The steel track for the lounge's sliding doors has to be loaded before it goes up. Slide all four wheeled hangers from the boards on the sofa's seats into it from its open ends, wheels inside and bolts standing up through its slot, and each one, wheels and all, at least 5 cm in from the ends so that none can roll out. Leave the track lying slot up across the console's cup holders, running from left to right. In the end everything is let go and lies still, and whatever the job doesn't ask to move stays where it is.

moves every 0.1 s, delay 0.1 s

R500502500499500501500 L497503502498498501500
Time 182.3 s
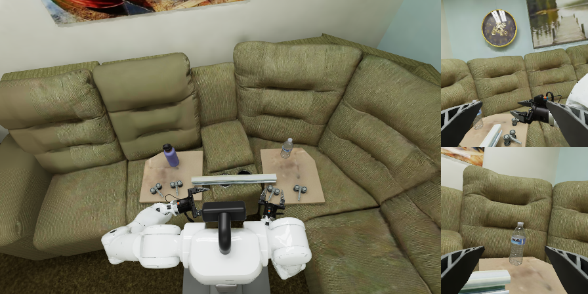C555 R565822404527484595595487471081e558766299 L479787377597484520523517404081e392742311

R500503500497501502500 L494506504497496501500
R499506500494502503495 L486515508493491503500
R499510499491502505495 L480522513489486505500e497500481
R499513498489503507492 L474529514486483507491e495498477
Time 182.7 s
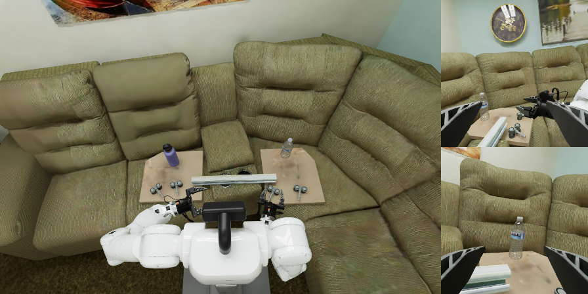C555 R565825405530494595595488470077e558765297 L474792382594491533534510407081e391741309

R499513498488503508494 L472533513485481507491
R498513498488504508492 L471535512484481507490
R499513498488504508495 L471532515484480507495
R499514499487503508493 L471531516484480507493
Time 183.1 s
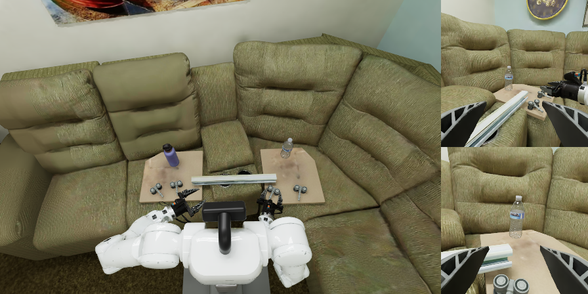C555 R565831404535515593594493466068e560764292 L462805389580510559560494420069e389740303

R499513499487503508495 L471531515485481507495
R499512499488504508492 L471531516485481507492
R498513499488504508494 L472531516485480507494
R498513500488504508492 L472529517485480507492
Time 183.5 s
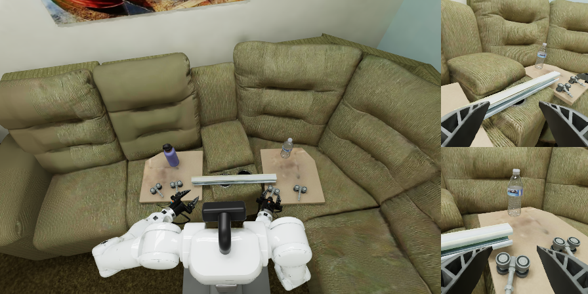C555 R564837404537537586593496462059e560764290 L449819396558532575581486443060e388739301

R498513501488504508495 L473529516485481507495
R498512502488504508492 L474529518485481506492
R498511503488504508494 L474528520486480506494
R498510503488504508492 L474527521486480507492
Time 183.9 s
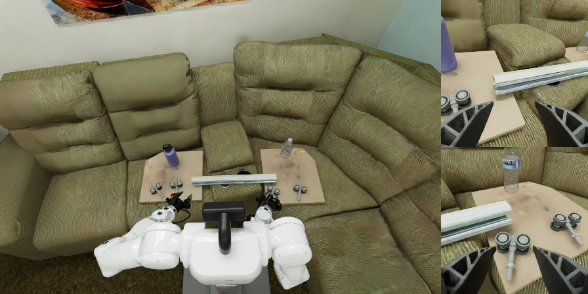C555 R564844403536556574591498458050e559765292 L437832402531555578595486472050e390742302

R498510503489504508495 L474528521486480507495
R498510504489504508493 L474527523487480506493
R499512503488504508495 L475527523487480506495
R499510504489504507493 L479524521488482505493
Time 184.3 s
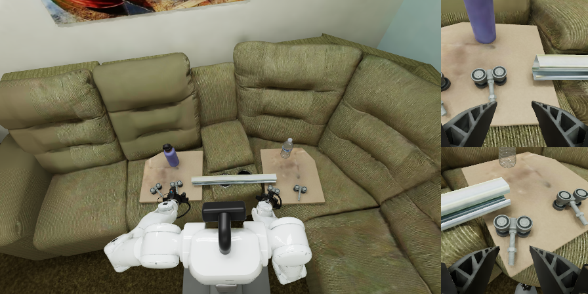C555 R563849403532573560588499453042e557765296 L424845409502573568600494503042e397748308

R499508504491504506495 L483520520489484504500
R498505504494503504500 L489513516493488503500
R499503503496502503500 L495507513496493502500
R499501502 L499504506498497500500
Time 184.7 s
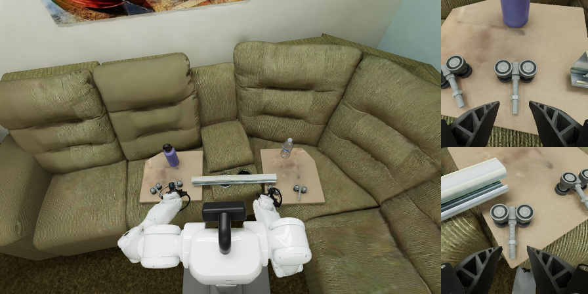C555 R563852403530581551587500450037e556766300 L418852414488581558598500520038e405753315

L500500503
hold
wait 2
R502503502 L499503503
R503506504 L499506505
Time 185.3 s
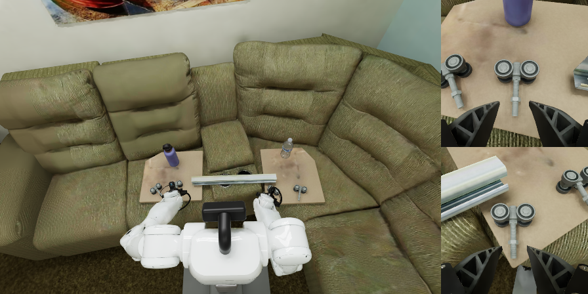C555 R563853403530581550586500450037e555766302 L418853414488581558598500521038e407754317

R506513510500499499500 L499513510500502501495
R508518515500499498500 L500518514500503500495
R511521518499499497493 L499521518501502500494
R511521521499499498493 L499522520
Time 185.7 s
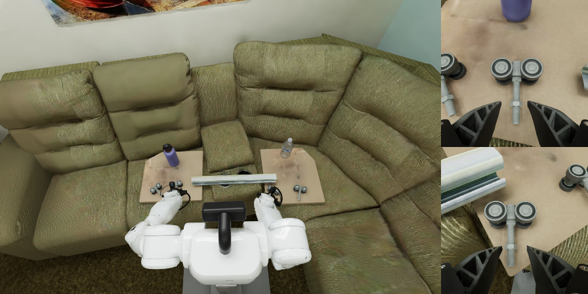C555 R566860407531581549587497450035e555766309 L416860419489581558598500518033e412755322

R508517519500499499494 L501518517
R506512516 L503513514
R502508510 L502507510
R501504507 L502505507
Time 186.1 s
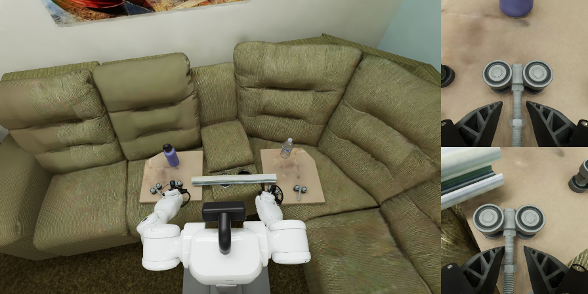C555 R569867412532581549587496450029e554765319 L416866423489580558598500519031e420756330

R500501505501499500471 L501502504500501500470
R500500503501499500470 L501500502500501500470
R499499501500499500483 L500499501500501500483
R500500500500500499491 L499499501500500500491
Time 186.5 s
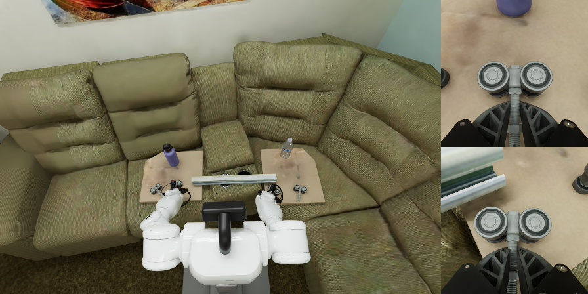C555 R569867413531581550587497451010e554764321 L417866424490580559598500518010e422756332

R500500501500500499491 L499499501500500501491
R500500501500500500491 L500500501500500501491
R500496500 L500498501
R500492500 L500496501
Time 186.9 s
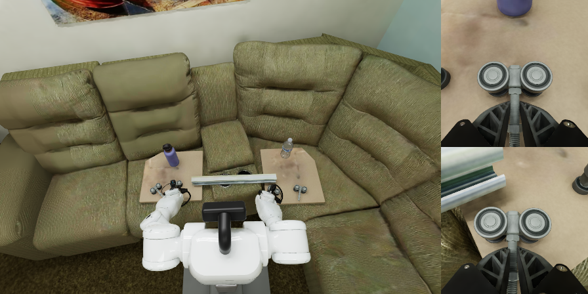C555 R568867413531581549587497451010e555764320 L416866424489580558598500518010e422756332

R507483501500496500491 L500492500
R513476501499492500491 L499490499
R528478501498485499491 L501487500499501500491
R537485499497478500491 L503486500
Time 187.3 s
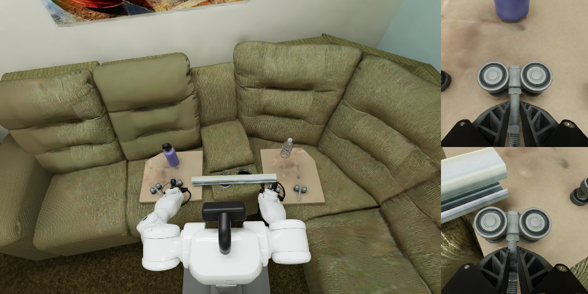C555 R571860414523583551593497463010e562763316 L417863424490581557599501517010e418756330

R546487498496476499491 L508488502498504500491
R549486500496475498491 L512493502497506500491
R541488515497479498491 L515494504497506500491
R537490530498485498491 L518493507497506500491
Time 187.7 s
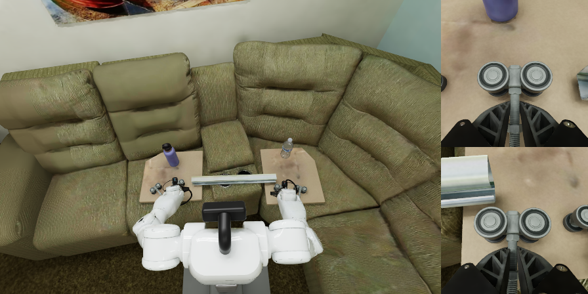C555 R586857413504587549600497497010e576757319 L422860424494584554599501510010e416755329

R520492542501492499491 L517494507498506500491
R509493546502498499491 L516495507498505500491
R498495535 L512496505499503500491
R495494527 L508496505500502500491
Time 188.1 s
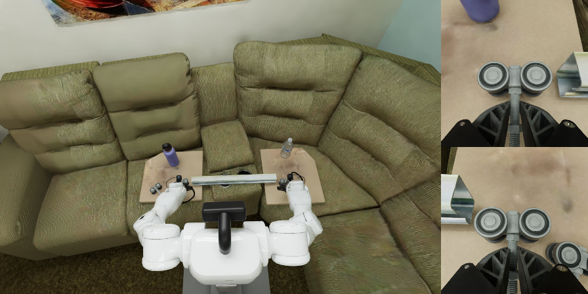C555 R591857425502587549600496503010e576752333 L428859425497586551600501504010e416754331

R497495515 L504498503
R498497507 L502498503
R499498504 L501498502
R500498503 L500498502
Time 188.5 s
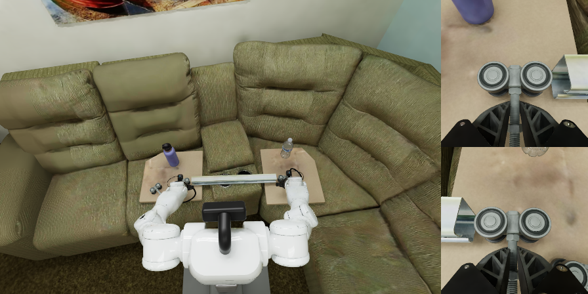C555 R590857428502587549600496503010e574751338 L429859425498586551600501502010e417754332

R499497504 L500499502
R499497504
R500499502
hold
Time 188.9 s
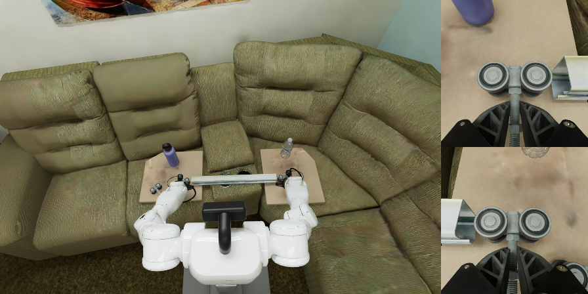C555 R590856429502587550600496503010e574751338 L429859426497586551600501502010e417754332

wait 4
R499500500 L501499500
R498501501 L502499500
R494502501499500500491 L507499500
R491502501 L509499499
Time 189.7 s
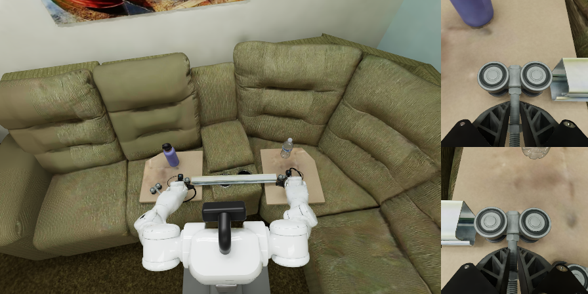C555 R589856429502587550600496503010e573751339 L429858426497586552600502503010e417754332

R488501501 L514499499
R486500500 L515501498
R485502498 L517501498
R485502497 L518501498
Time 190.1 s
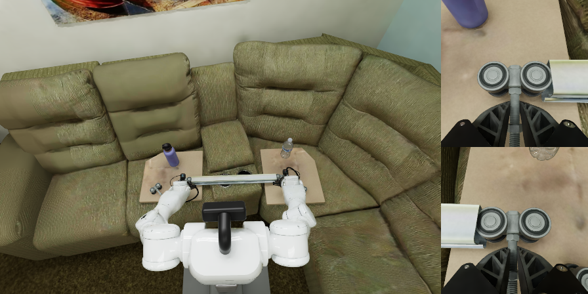C555 R584856430502587550600496504010e572752338 L434858427497586552600502503010e419755332

R482502498 L520501498
R479501499 L522501499
R478502498 L524501499
R478502498 L524500499
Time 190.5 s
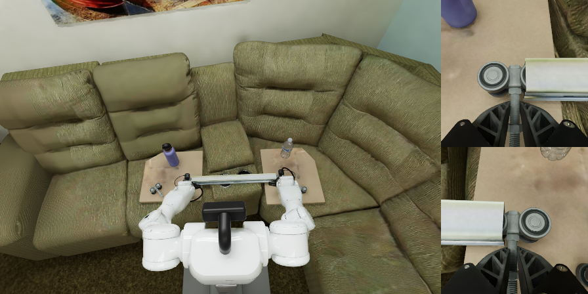C555 R577856430502587550600496504010e570754335 L441858427497586552600502503010e422756333

R475502497 L526500499
R472502498 L530500499
R464502497 L538500500
R459503497 L541500500
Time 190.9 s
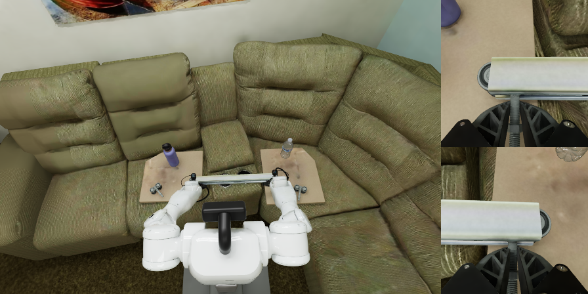C555 R567857429503587550600495503010e567756333 L451858426497586551600502503010e428757334

R459503498 L541500501
R463503497 L537500501
R475502498 L526500500
R483502498 L518499500
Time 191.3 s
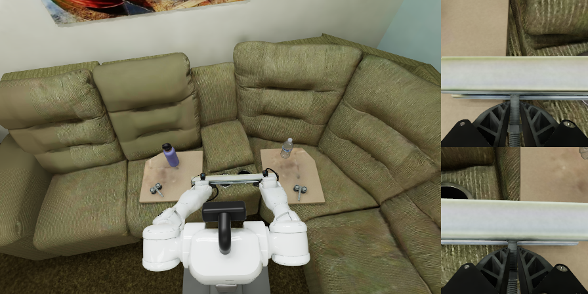C555 R553857429501587550600496504010e562759332 L465858427498586551600501503010e435758336

R494501498 L508500500
R497501498 L503500500
R500501498
R500501498
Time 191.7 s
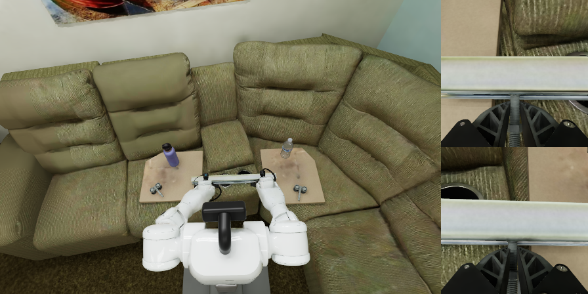C555 R551857429502587550600496504010e560759332 L467858427498586551600501503010e437758336

R500501498
R500501498
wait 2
R500501499499500500516 L500500500500500500517
R500501499499500500516 L500500500500500500517
R500500499499500500513 L500500500500500500514
R501500500
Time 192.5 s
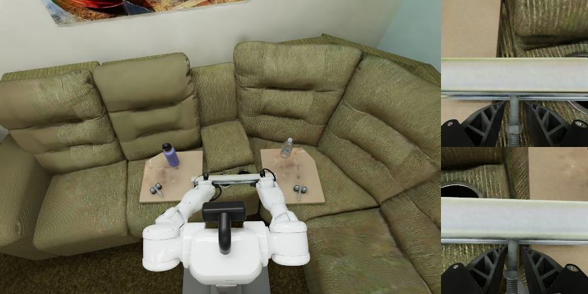C555 R551857428502587549600496504024e560759332 L467858427498586552600501503025e437758336

hold
hold
hold
R500496498 L500497497
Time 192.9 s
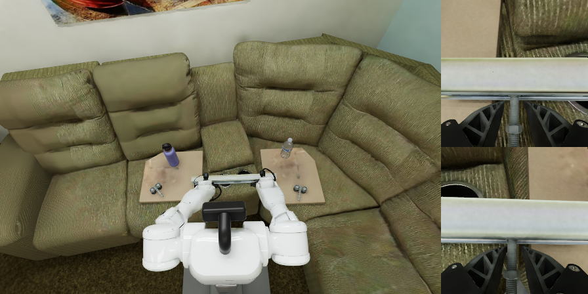C555 R551857429502587549600496504024e561759331 L467858427498586552600501503026e436758335

R500492495 L500492494
R501483488 L498483486
R502477481 L494475480
R523485474501504500500 L468486479501491499500
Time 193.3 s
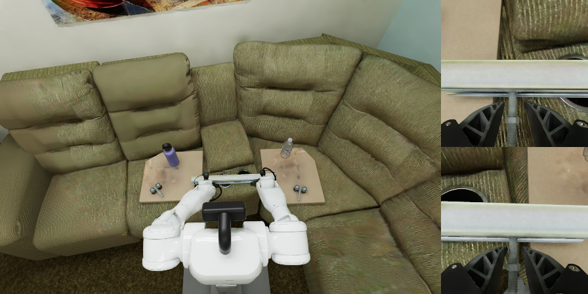C555 R551850426501587549600496504024e565760325 L467850424498585552600501503026e431759331

R543497468502507500500 L442500480502483498500
R559507464502509499505 L428510478502480499505
R560509466502509499505 L428511479502480499505
R560511466501509500505 L429511480502480498505
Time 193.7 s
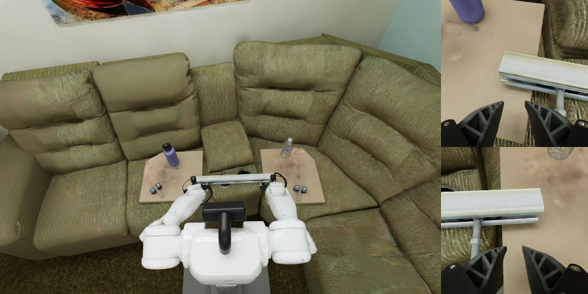C555 R570849416507585553600497492028e573760312 L443850418486583554596497529030e420760321

R559510467502509500500 L429511481502480498500
R560509467502510500500 L430510481502480499500
R559511465501510500500 L430511480502479499500
R553510469501508500505 L436510482502481499500
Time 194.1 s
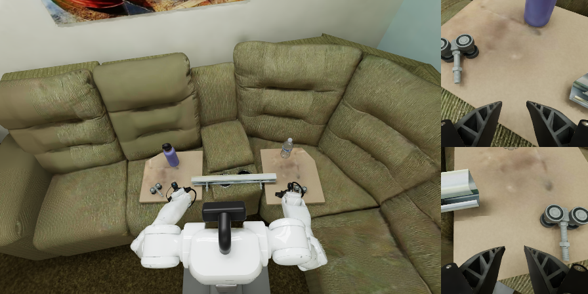C555 R594851406513582555598499478030e579758304 L416853412473581552583492555032e414759314

R547508472501507500505 L443509483502484499500
R534505480501505500500 L461506488501489499505
R522504486500503500500 L474505491500493500505
R509503493 L489503496
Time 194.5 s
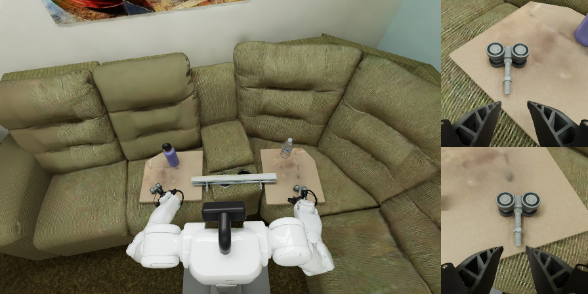C555 R607853398517581556596500472035e583756300 L399855407466580549573490568036e412758311

R504502497 L496502497
L499501498
L499501498
L499501498
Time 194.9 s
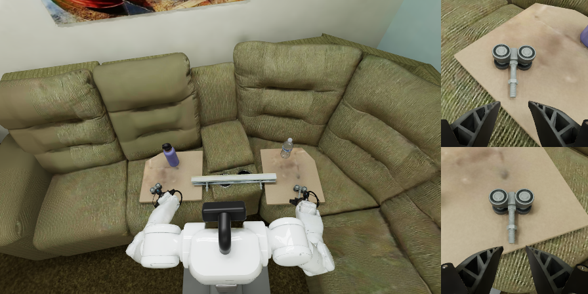C555 R608854398517581555596500471035e583756300 L398855407465580548572490569036e412758311

hold
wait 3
R501503503 L499504503
R501507505 L497507505499500501500
R503515513501500499496 L493515511497500503495
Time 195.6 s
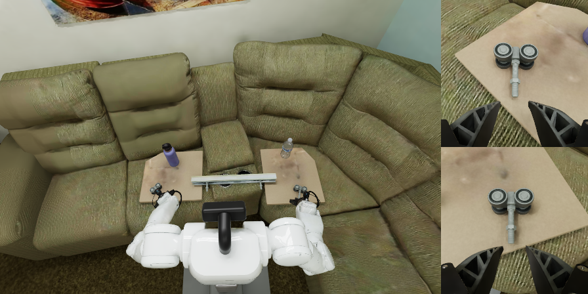C555 R609855398517582555596500471035e582756303 L397857407464580548572491569036e413758314

R503522518 L492521518496501504495
R502522519501499500495 L493519519498500503494
R502517520 L496515519
R502510515 L498510512
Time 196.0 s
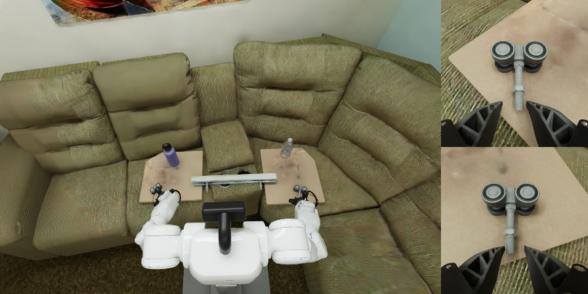C555 R611864403517581556596499472030e579757314 L393865412461580545572496569030e419758324

R500505511 L500506508
R499502506500500500470 L501502505500501500471
R498501502499500500470 L501500503499501500471
R498500501500500500483 L501499502500500500484
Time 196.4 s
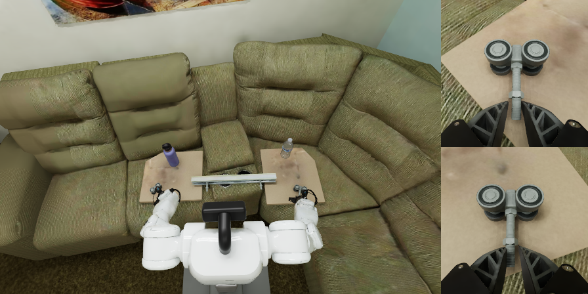C555 R611866406517581556596500472010e577757320 L393867413462581545573496569010e423758329

R499500500500500500491 L501499502500500500491
R499500500500500500491 L501500501500500500491
R499500500500500500491 L501500501500500500491
R500498500 L501496501
R500496500 L500492501
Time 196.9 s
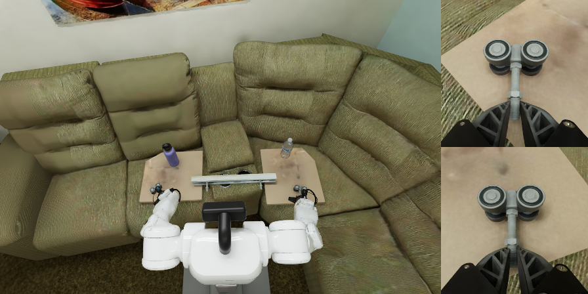C555 R611865406517581556596500472010e578757319 L393866414461581544572497569010e422758328

R500489501 L504485501500503500491
R501483501 L507480500500506500491
R492482508499495500491 L521484502499514500491
R484485513497491500491 L531491503498521501491
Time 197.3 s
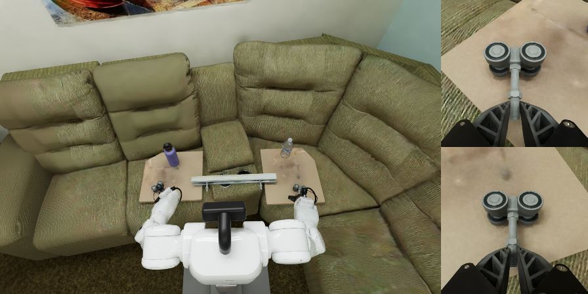C555 R609861407515582555596500474010e579757316 L398860415467582547579497561010e417758323

R478488521497489500491 L538495504499524501491
R476490526497488501491 L538495504499523501491
R475490528497488501491 L537495504498523501491
R477489528498489500491 L538494506498524500491
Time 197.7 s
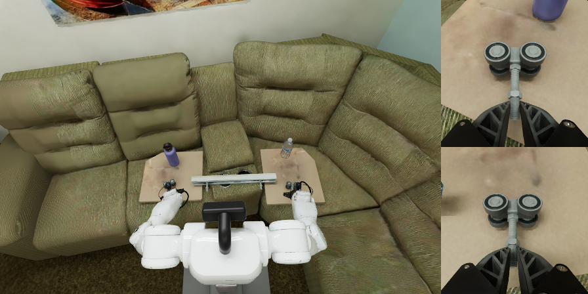C555 R598858413505586551600500490010e580755320 L415860415484583553595499531010e413757320

R479490525498490500491 L534493508499521500491
R480492522498491501491 L529492509500518501491
R487494516500495501491 L520494507501512501491
R492496511 L513495506501508500491
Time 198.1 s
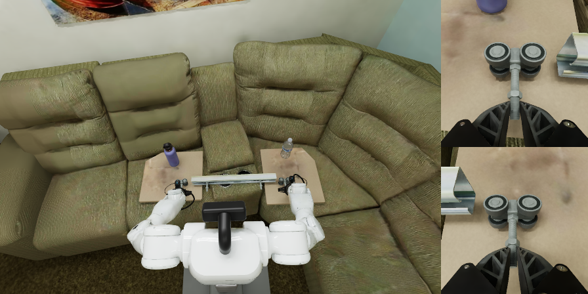C555 R590856420499587549600501502010e579754326 L428858417498584554600499506010e411755322

R496499504 L505496504500504500491
R498499503 L501497504
R501498503 L499497504
R501498502 L499498503
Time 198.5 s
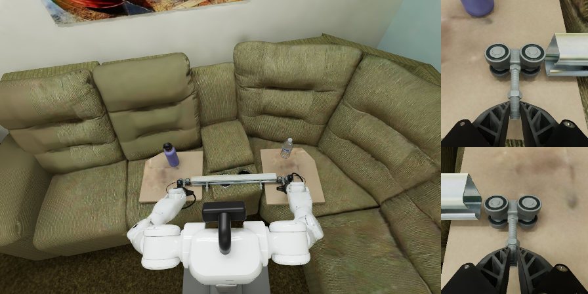C555 R589856421498587549600501502010e578754328 L429858417500585553600499502010e411755323

R501498502 L499498502
R501498502 L499498502
R501499502 L499498502
L500498502
L500499502
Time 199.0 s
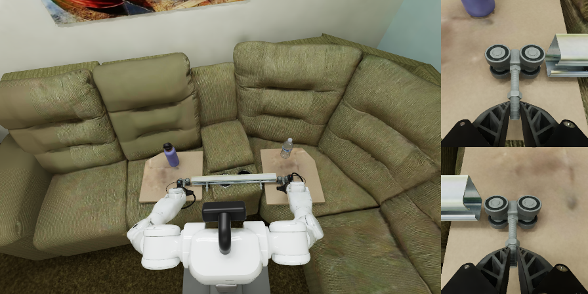C555 R589856421498587550600501502010e578754328 L429858417499584554600499502010e411755323

hold
hold
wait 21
R500499500502499500491 L500500500503500500491
R500499500505499499491 L501500500505500500491
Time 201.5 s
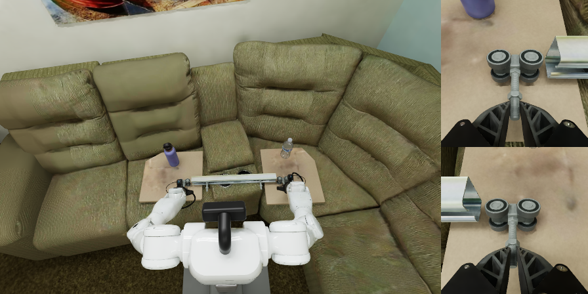C555 R589856422498586551600500503010e578754326 L429857419499583556600499502010e411755322

R500499499512500499491 L501502496508500500491
R500499498517500500491 L502502496512500500491
R499501494518500500491 L502504494514500500491
R498502494518500500491 L502506492513500500491
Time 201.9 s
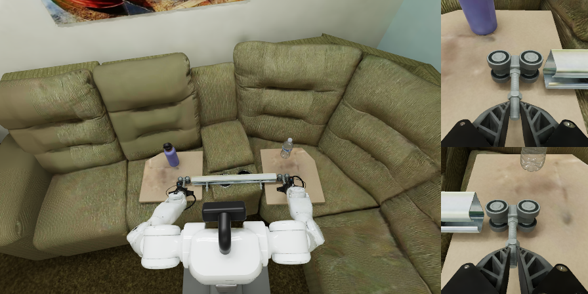C555 R589853424498572569600499504010e578756321 L429856420499571570600499503010e412756319

R498503494513500500491 L502507492509500500491
R499504494507500500491 L502506493505500500491
R500501498504500500491 L502504496
R500501499 L502503496
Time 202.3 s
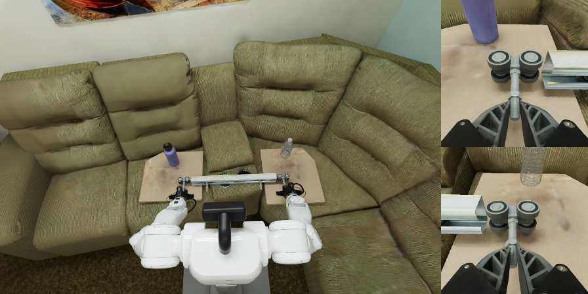C555 R589854422499563578600498503010e576758318 L429857419499564577600499503010e413758317

L501502497
L501501498
R500498501 L501501498
R500498501
hold
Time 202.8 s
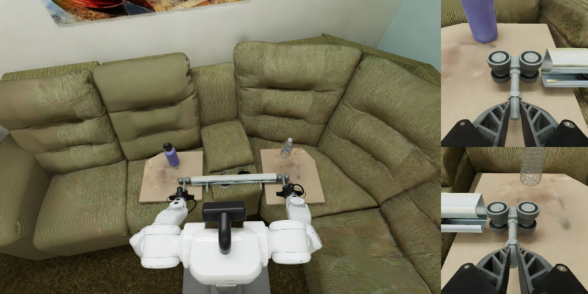C555 R589854422499562579600498503010e576758318 L430857418499565576600499503010e414758316

hold
hold
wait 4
R500499500504500501491
R500499500508500501491 L501500500501500500491
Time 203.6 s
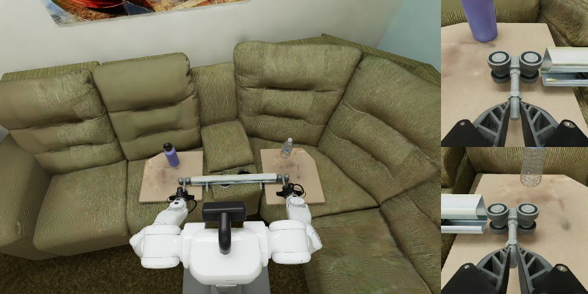C555 R589853423498559580600498504010e575758319 L430857418499565576600499503010e414758316

R498502499507501501491 L502500500
R495501500506501501491 L503502499
R492500502503500500491 L506501499501499500491
R491501501 L509500500
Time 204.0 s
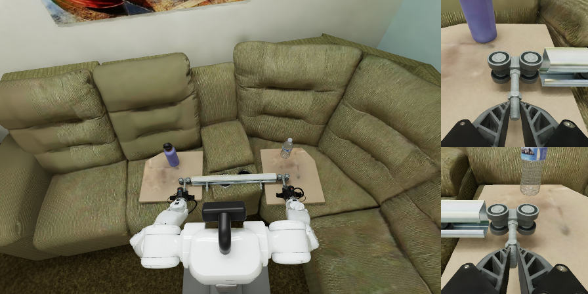C555 R588854422498552585600499503010e573759319 L431857418498563577600499503010e414759316

R486501500501500500491 L514501500
R483502498 L517500500
R479503498 L520499501
R479502499501500501491 L521499502
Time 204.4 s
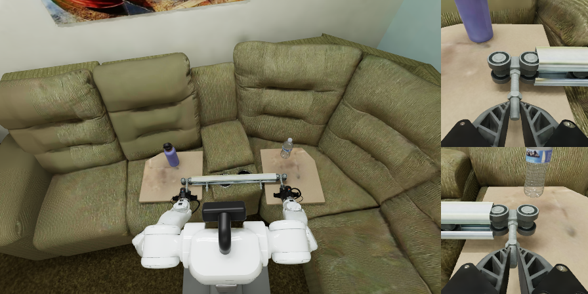C555 R583853423498551586600499503010e572760317 L436857418497563577600500504010e417760316

R478502498 L523499502
R476503498 L525498502
R473503498 L526498503
R472503498 L529498503
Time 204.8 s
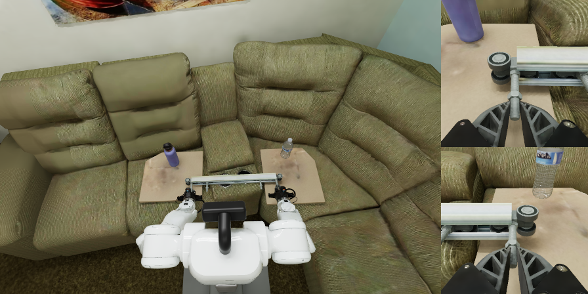C555 R575853422499550587600499502010e569762315 L444857418497563577600499504010e420761317

R468502498 L531498503
R467503498 L533499502
R462503498 L537499502
R461503498 L539499502
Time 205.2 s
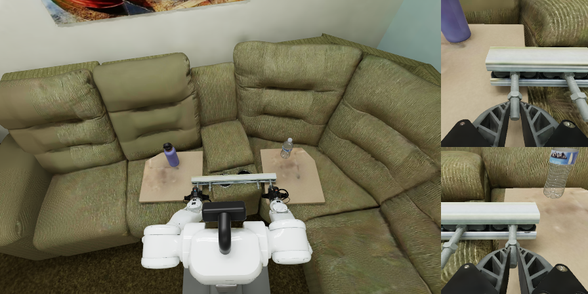C555 R564854422499550586600499502010e565763313 L455857419497563577600500504010e426763319

R463503498 L536499502
R467503498 L533499502
R476502498 L524499502
R482502499 L519498502
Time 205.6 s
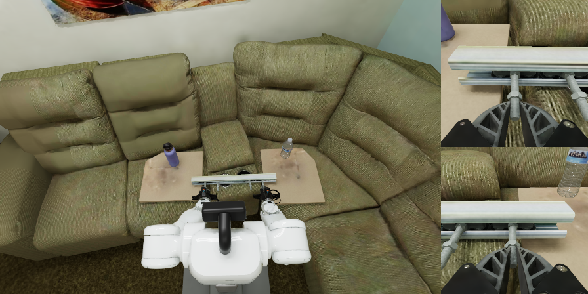C555 R553854421499550587600499502010e561764312 L466857419498563577600499504010e433764320

R490502499 L510499502
R494501499 L505499502
R496501499 L503499502
R496501499 L502499501
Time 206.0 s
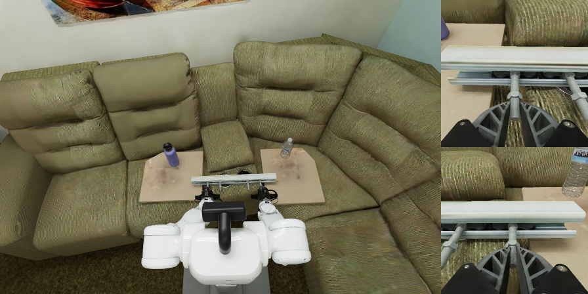C555 R551854421499550586600499502010e560765312 L468857419498563577600499504010e435764321

R497501499 L502499501
R497501499 L502499501
R497501499 L502499501
R498501499 L502499501
R498501500
R499501500
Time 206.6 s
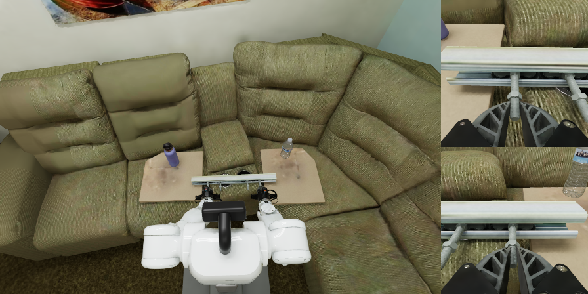C555 R550854421498550586600499502010e560765312 L469857419498563577600499504010e435764321

hold
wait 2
R500501500501500500518 L500500500501500500519
R500501499501500500518 L500500500501500500519
R501500500500500500514 L499501499500500500514
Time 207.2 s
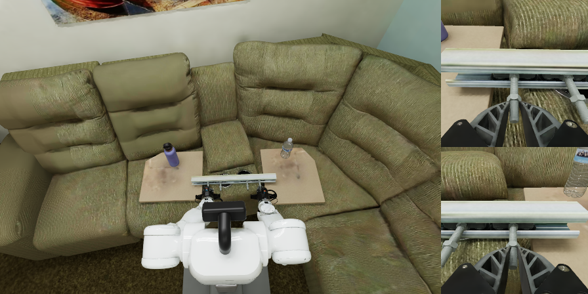C555 R550855421498550587600499503024e560765312 L469856420498562579600499503026e435764321

L497503497
L497503498
L498502498
L499501498
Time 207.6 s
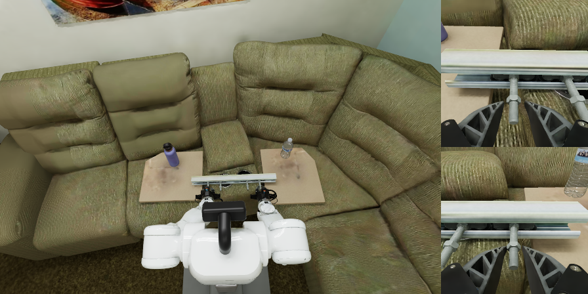C555 R550854421498550587600499503026e560765313 L469857420498562578600499503027e435764321

R501504504497500500500 L500503504
R501507509495500500500 L500506510501500500500
R500505514496500500500 L501504514502500501500
R498505515495500500500 L503503515503500501500
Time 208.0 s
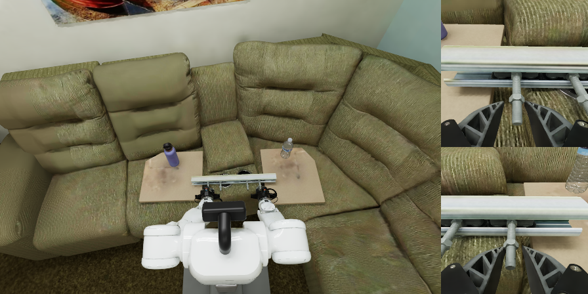C555 R551857423498554584600499503026e559764316 L468859422498562579600500503027e438763324

R498506515494500500500 L504503515503501500500
R497504515495499501500 L503503514
R498501510498499501474 L502500509501500500473
R499499505500500500474 L502498505501500500473
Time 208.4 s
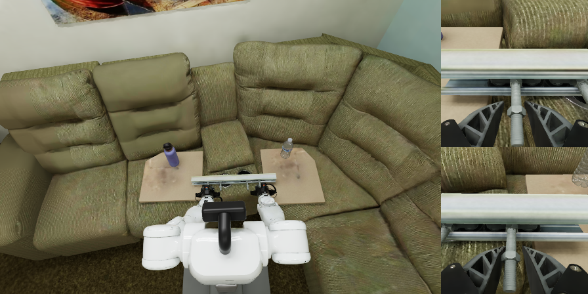C555 R550859428497560580600500504017e558763322 L468861426498560580600500502017e444762328

R498500501500500500484 L502499502501500500484
R498500501500500500484 L501499502501500500484
R498500501500500500484 L501499502500500500484
R498494501497500500490 L501493502497500500490
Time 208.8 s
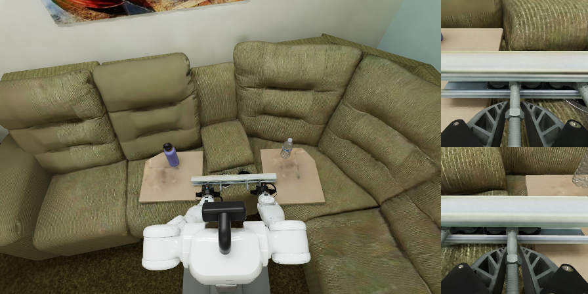C555 R550859428498560580600500503017e558763322 L468861426498559580600500503017e443762328

R498488501494500500490 L501487502494500500490
R500487502495500500490 L500486503495500499490
R502485503 L498486503
R502483502 L498484503
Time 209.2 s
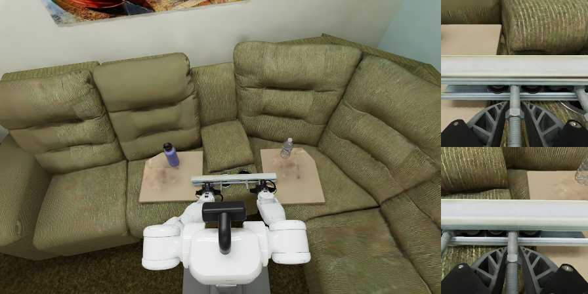C555 R549856428497566575600500504017e560763320 L469857426498566575600500502017e439762327

R502485501 L499485503
R502485502 L499485504
R502484504 L499483505
R502485505 L499484506
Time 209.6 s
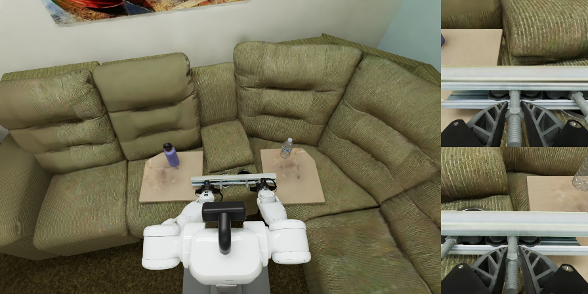C555 R549851428497566575600500504017e562763316 L469852426498566575600500502017e434762325

R502485507 L500485508
R502485509 L500485510
R502486510 L500486510
R502489512500500500490 L500489513500500500490
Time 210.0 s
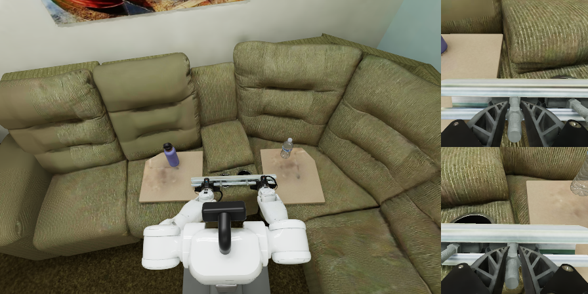C555 R549847429498567574600499504017e564763316 L469848428498566575600500502017e432762325

R502491514497500500490 L500492515498500500490
R502490517497500500490 L500492516497500499490
R501490514 L500493512
R500492513497501500490 L500494512496499500490
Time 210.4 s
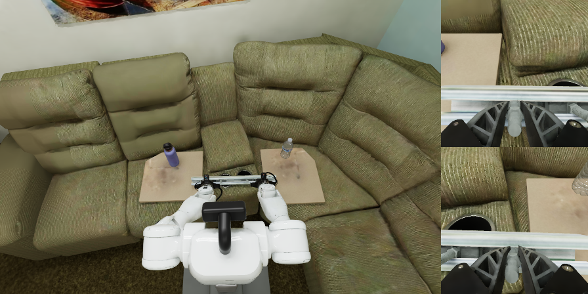C555 R550847432498571570600499504017e563762320 L468847431499570571600500502017e432761328

R500494513493501500490 L500496511493499500490
R500492515493500500490 L501494514493499499490
R500492514495500500490 L501494513494500499490
R500493513495500500490 L501495512494500500490
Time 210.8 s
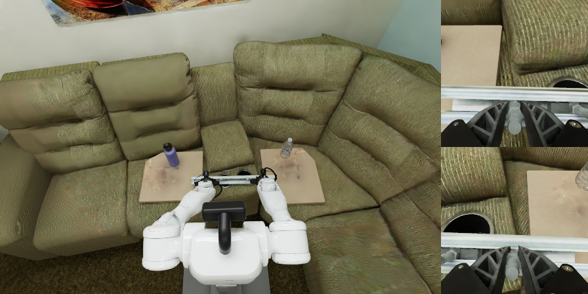C555 R550847434498579561600499504017e562761325 L468848432499579562600500502017e434759333

R499494512495500500490 L501495511495499500490
R499494512495500500490 L502495511495499499490
R499494512495501501490 L502496511495499499490
R499494512495501501490 L501496511495500500490
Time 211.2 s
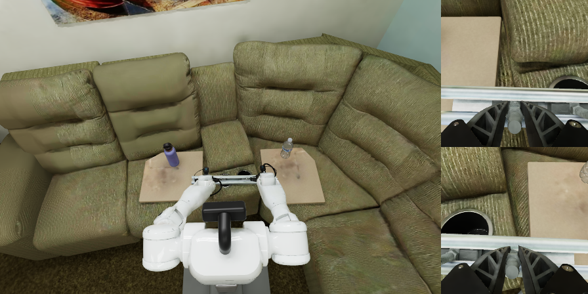C555 R550848435499585553600499504017e561759331 L468849434499584554600500502017e436757337

R499494511 L502496510497500500490
R499494511497500500490 L502496510497499499490
R499496510495500500490 L502497509495499499490
R499495511495500500490 L502497510494500500490
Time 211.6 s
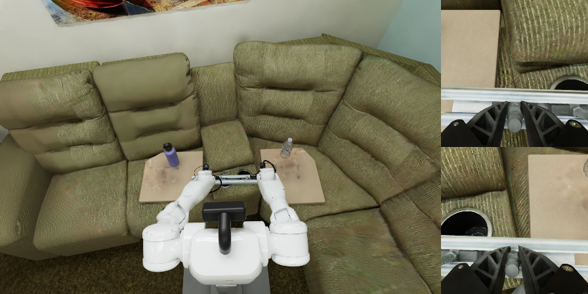C555 R550848437499588547600500503017e559757337 L468849436499588548600500502017e439754342

R498495511495500500490 L502497510494500500490
R498496511495500500490 L502497510495500500490
R498495511497499500490 L502496508
R499494509 L502495507
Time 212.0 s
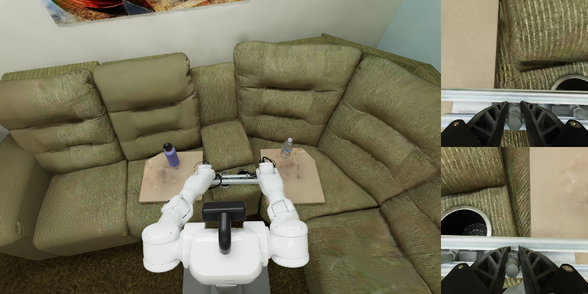C555 R550849438499592538600499503017e557753344 L468850437499592540600500502017e444750348

R499494507 L502495506
R499494506 L502495506
R499494506 L502495506
R499494506 L502495505
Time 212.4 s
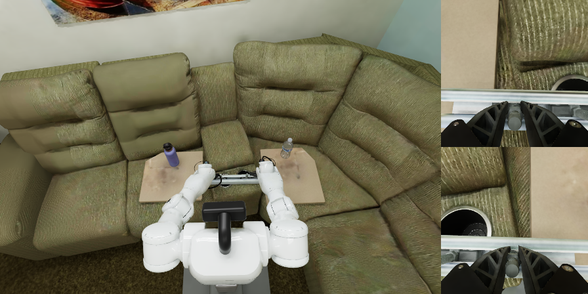C555 R550848439499592538600499504017e556752346 L468850438499592540600500502017e445750348

R500496505 L502496504
R500496504 L502497503
R500497504 L502498503
R500498503 L501498502
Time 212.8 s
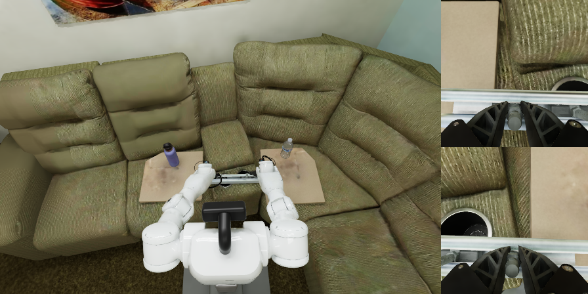C555 R550847440499592539600499504017e556752346 L468849438499592540600500502017e445750349

hold
hold
hold
hold
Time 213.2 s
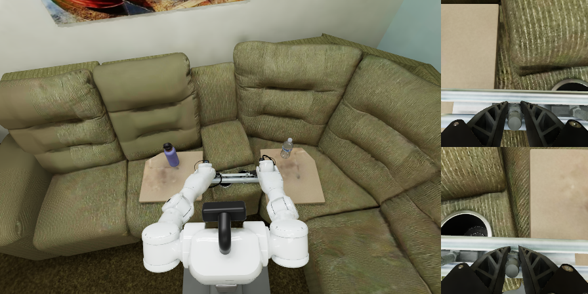C555 R550847440499592539600499504017e556751346 L468849439499591541600500502017e445749349

R499500499500500500514 L500501499499500500515
R499500500500500500514 L500501499499500500515
R499501499500500500512 L500500500499500500512
R502506493 L497505495
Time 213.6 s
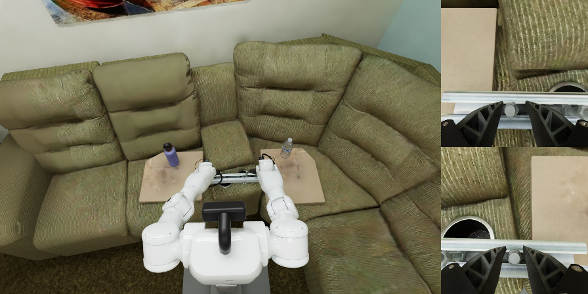C555 R549845442498591541600500504029e556751346 L469847440499591541600500502030e445749349

R502506493 L497505496
R502504495 L499503497
R502502497 L499501498
R501496496 L500496496501500500500
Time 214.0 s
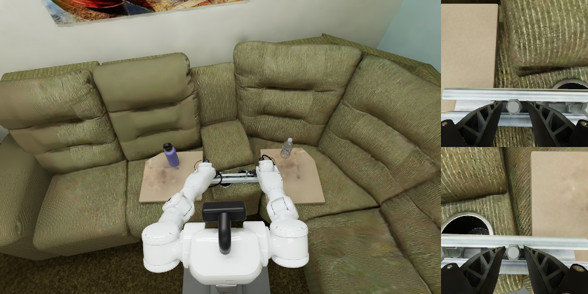C555 R549847440499592540600500504029e557752344 L468848439499592540600500502030e444750348

R500491494502500500500 L499491493502500500500
R500479486506500500500 L498481484505500500500
R502472476508501500500 L497472478508499500500
R502470471509500500500 L496470473508500499500
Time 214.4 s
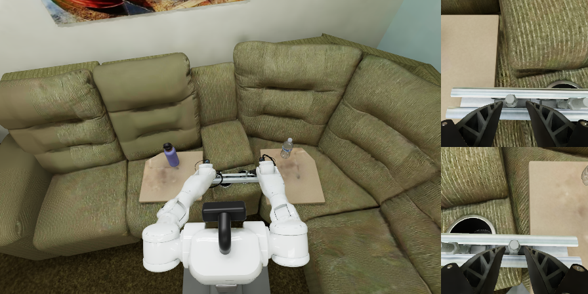C555 R549837438499588547600499503029e561757334 L470838436499588548600500502030e436755340

R502471469508500500500 L495471471508500500500
R501480477505500500500 L496479479506500500500
R501489484503500500500e514501480 L498488484503500500500
R500496492e511498492 L497495493
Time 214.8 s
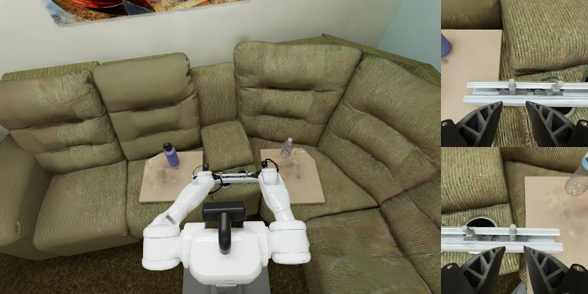C555 R549828429499584554600500503029e566762320 L469829428499583555600500502030e427759329

R502498497 L499499497
hold
hold
hold
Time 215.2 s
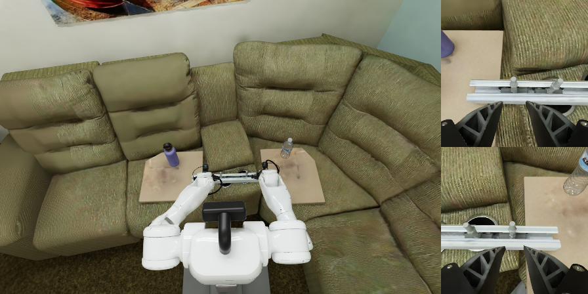C555 R550827428499584555600499503029e568761318 L469829427499583555600500502030e426760327

hold
hold
hold
hold
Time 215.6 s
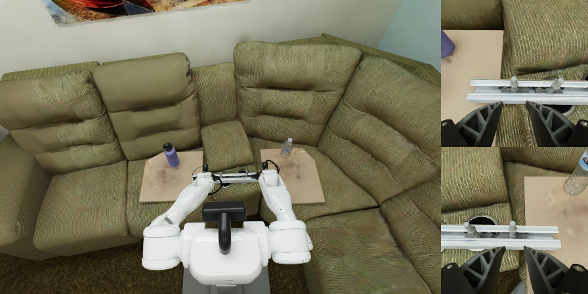C555 R550827428499584555600499503030e568761318 L469829427499583555600500503030e426760327

hold
hold
hold
hold
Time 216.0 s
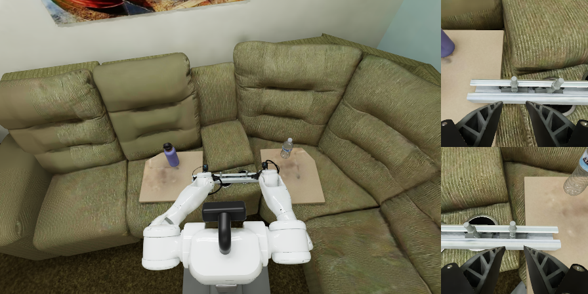C555 R550827428499584555600499503030e568761318 L469829427499583555600500503030e426760327

hold
hold
hold
hold
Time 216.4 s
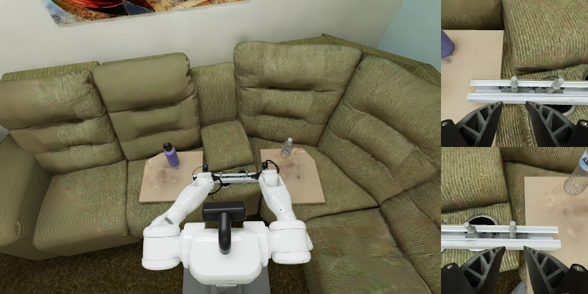C555 R550827428499584555600499503030e568761318 L469829427499583555600500503030e426760327

done
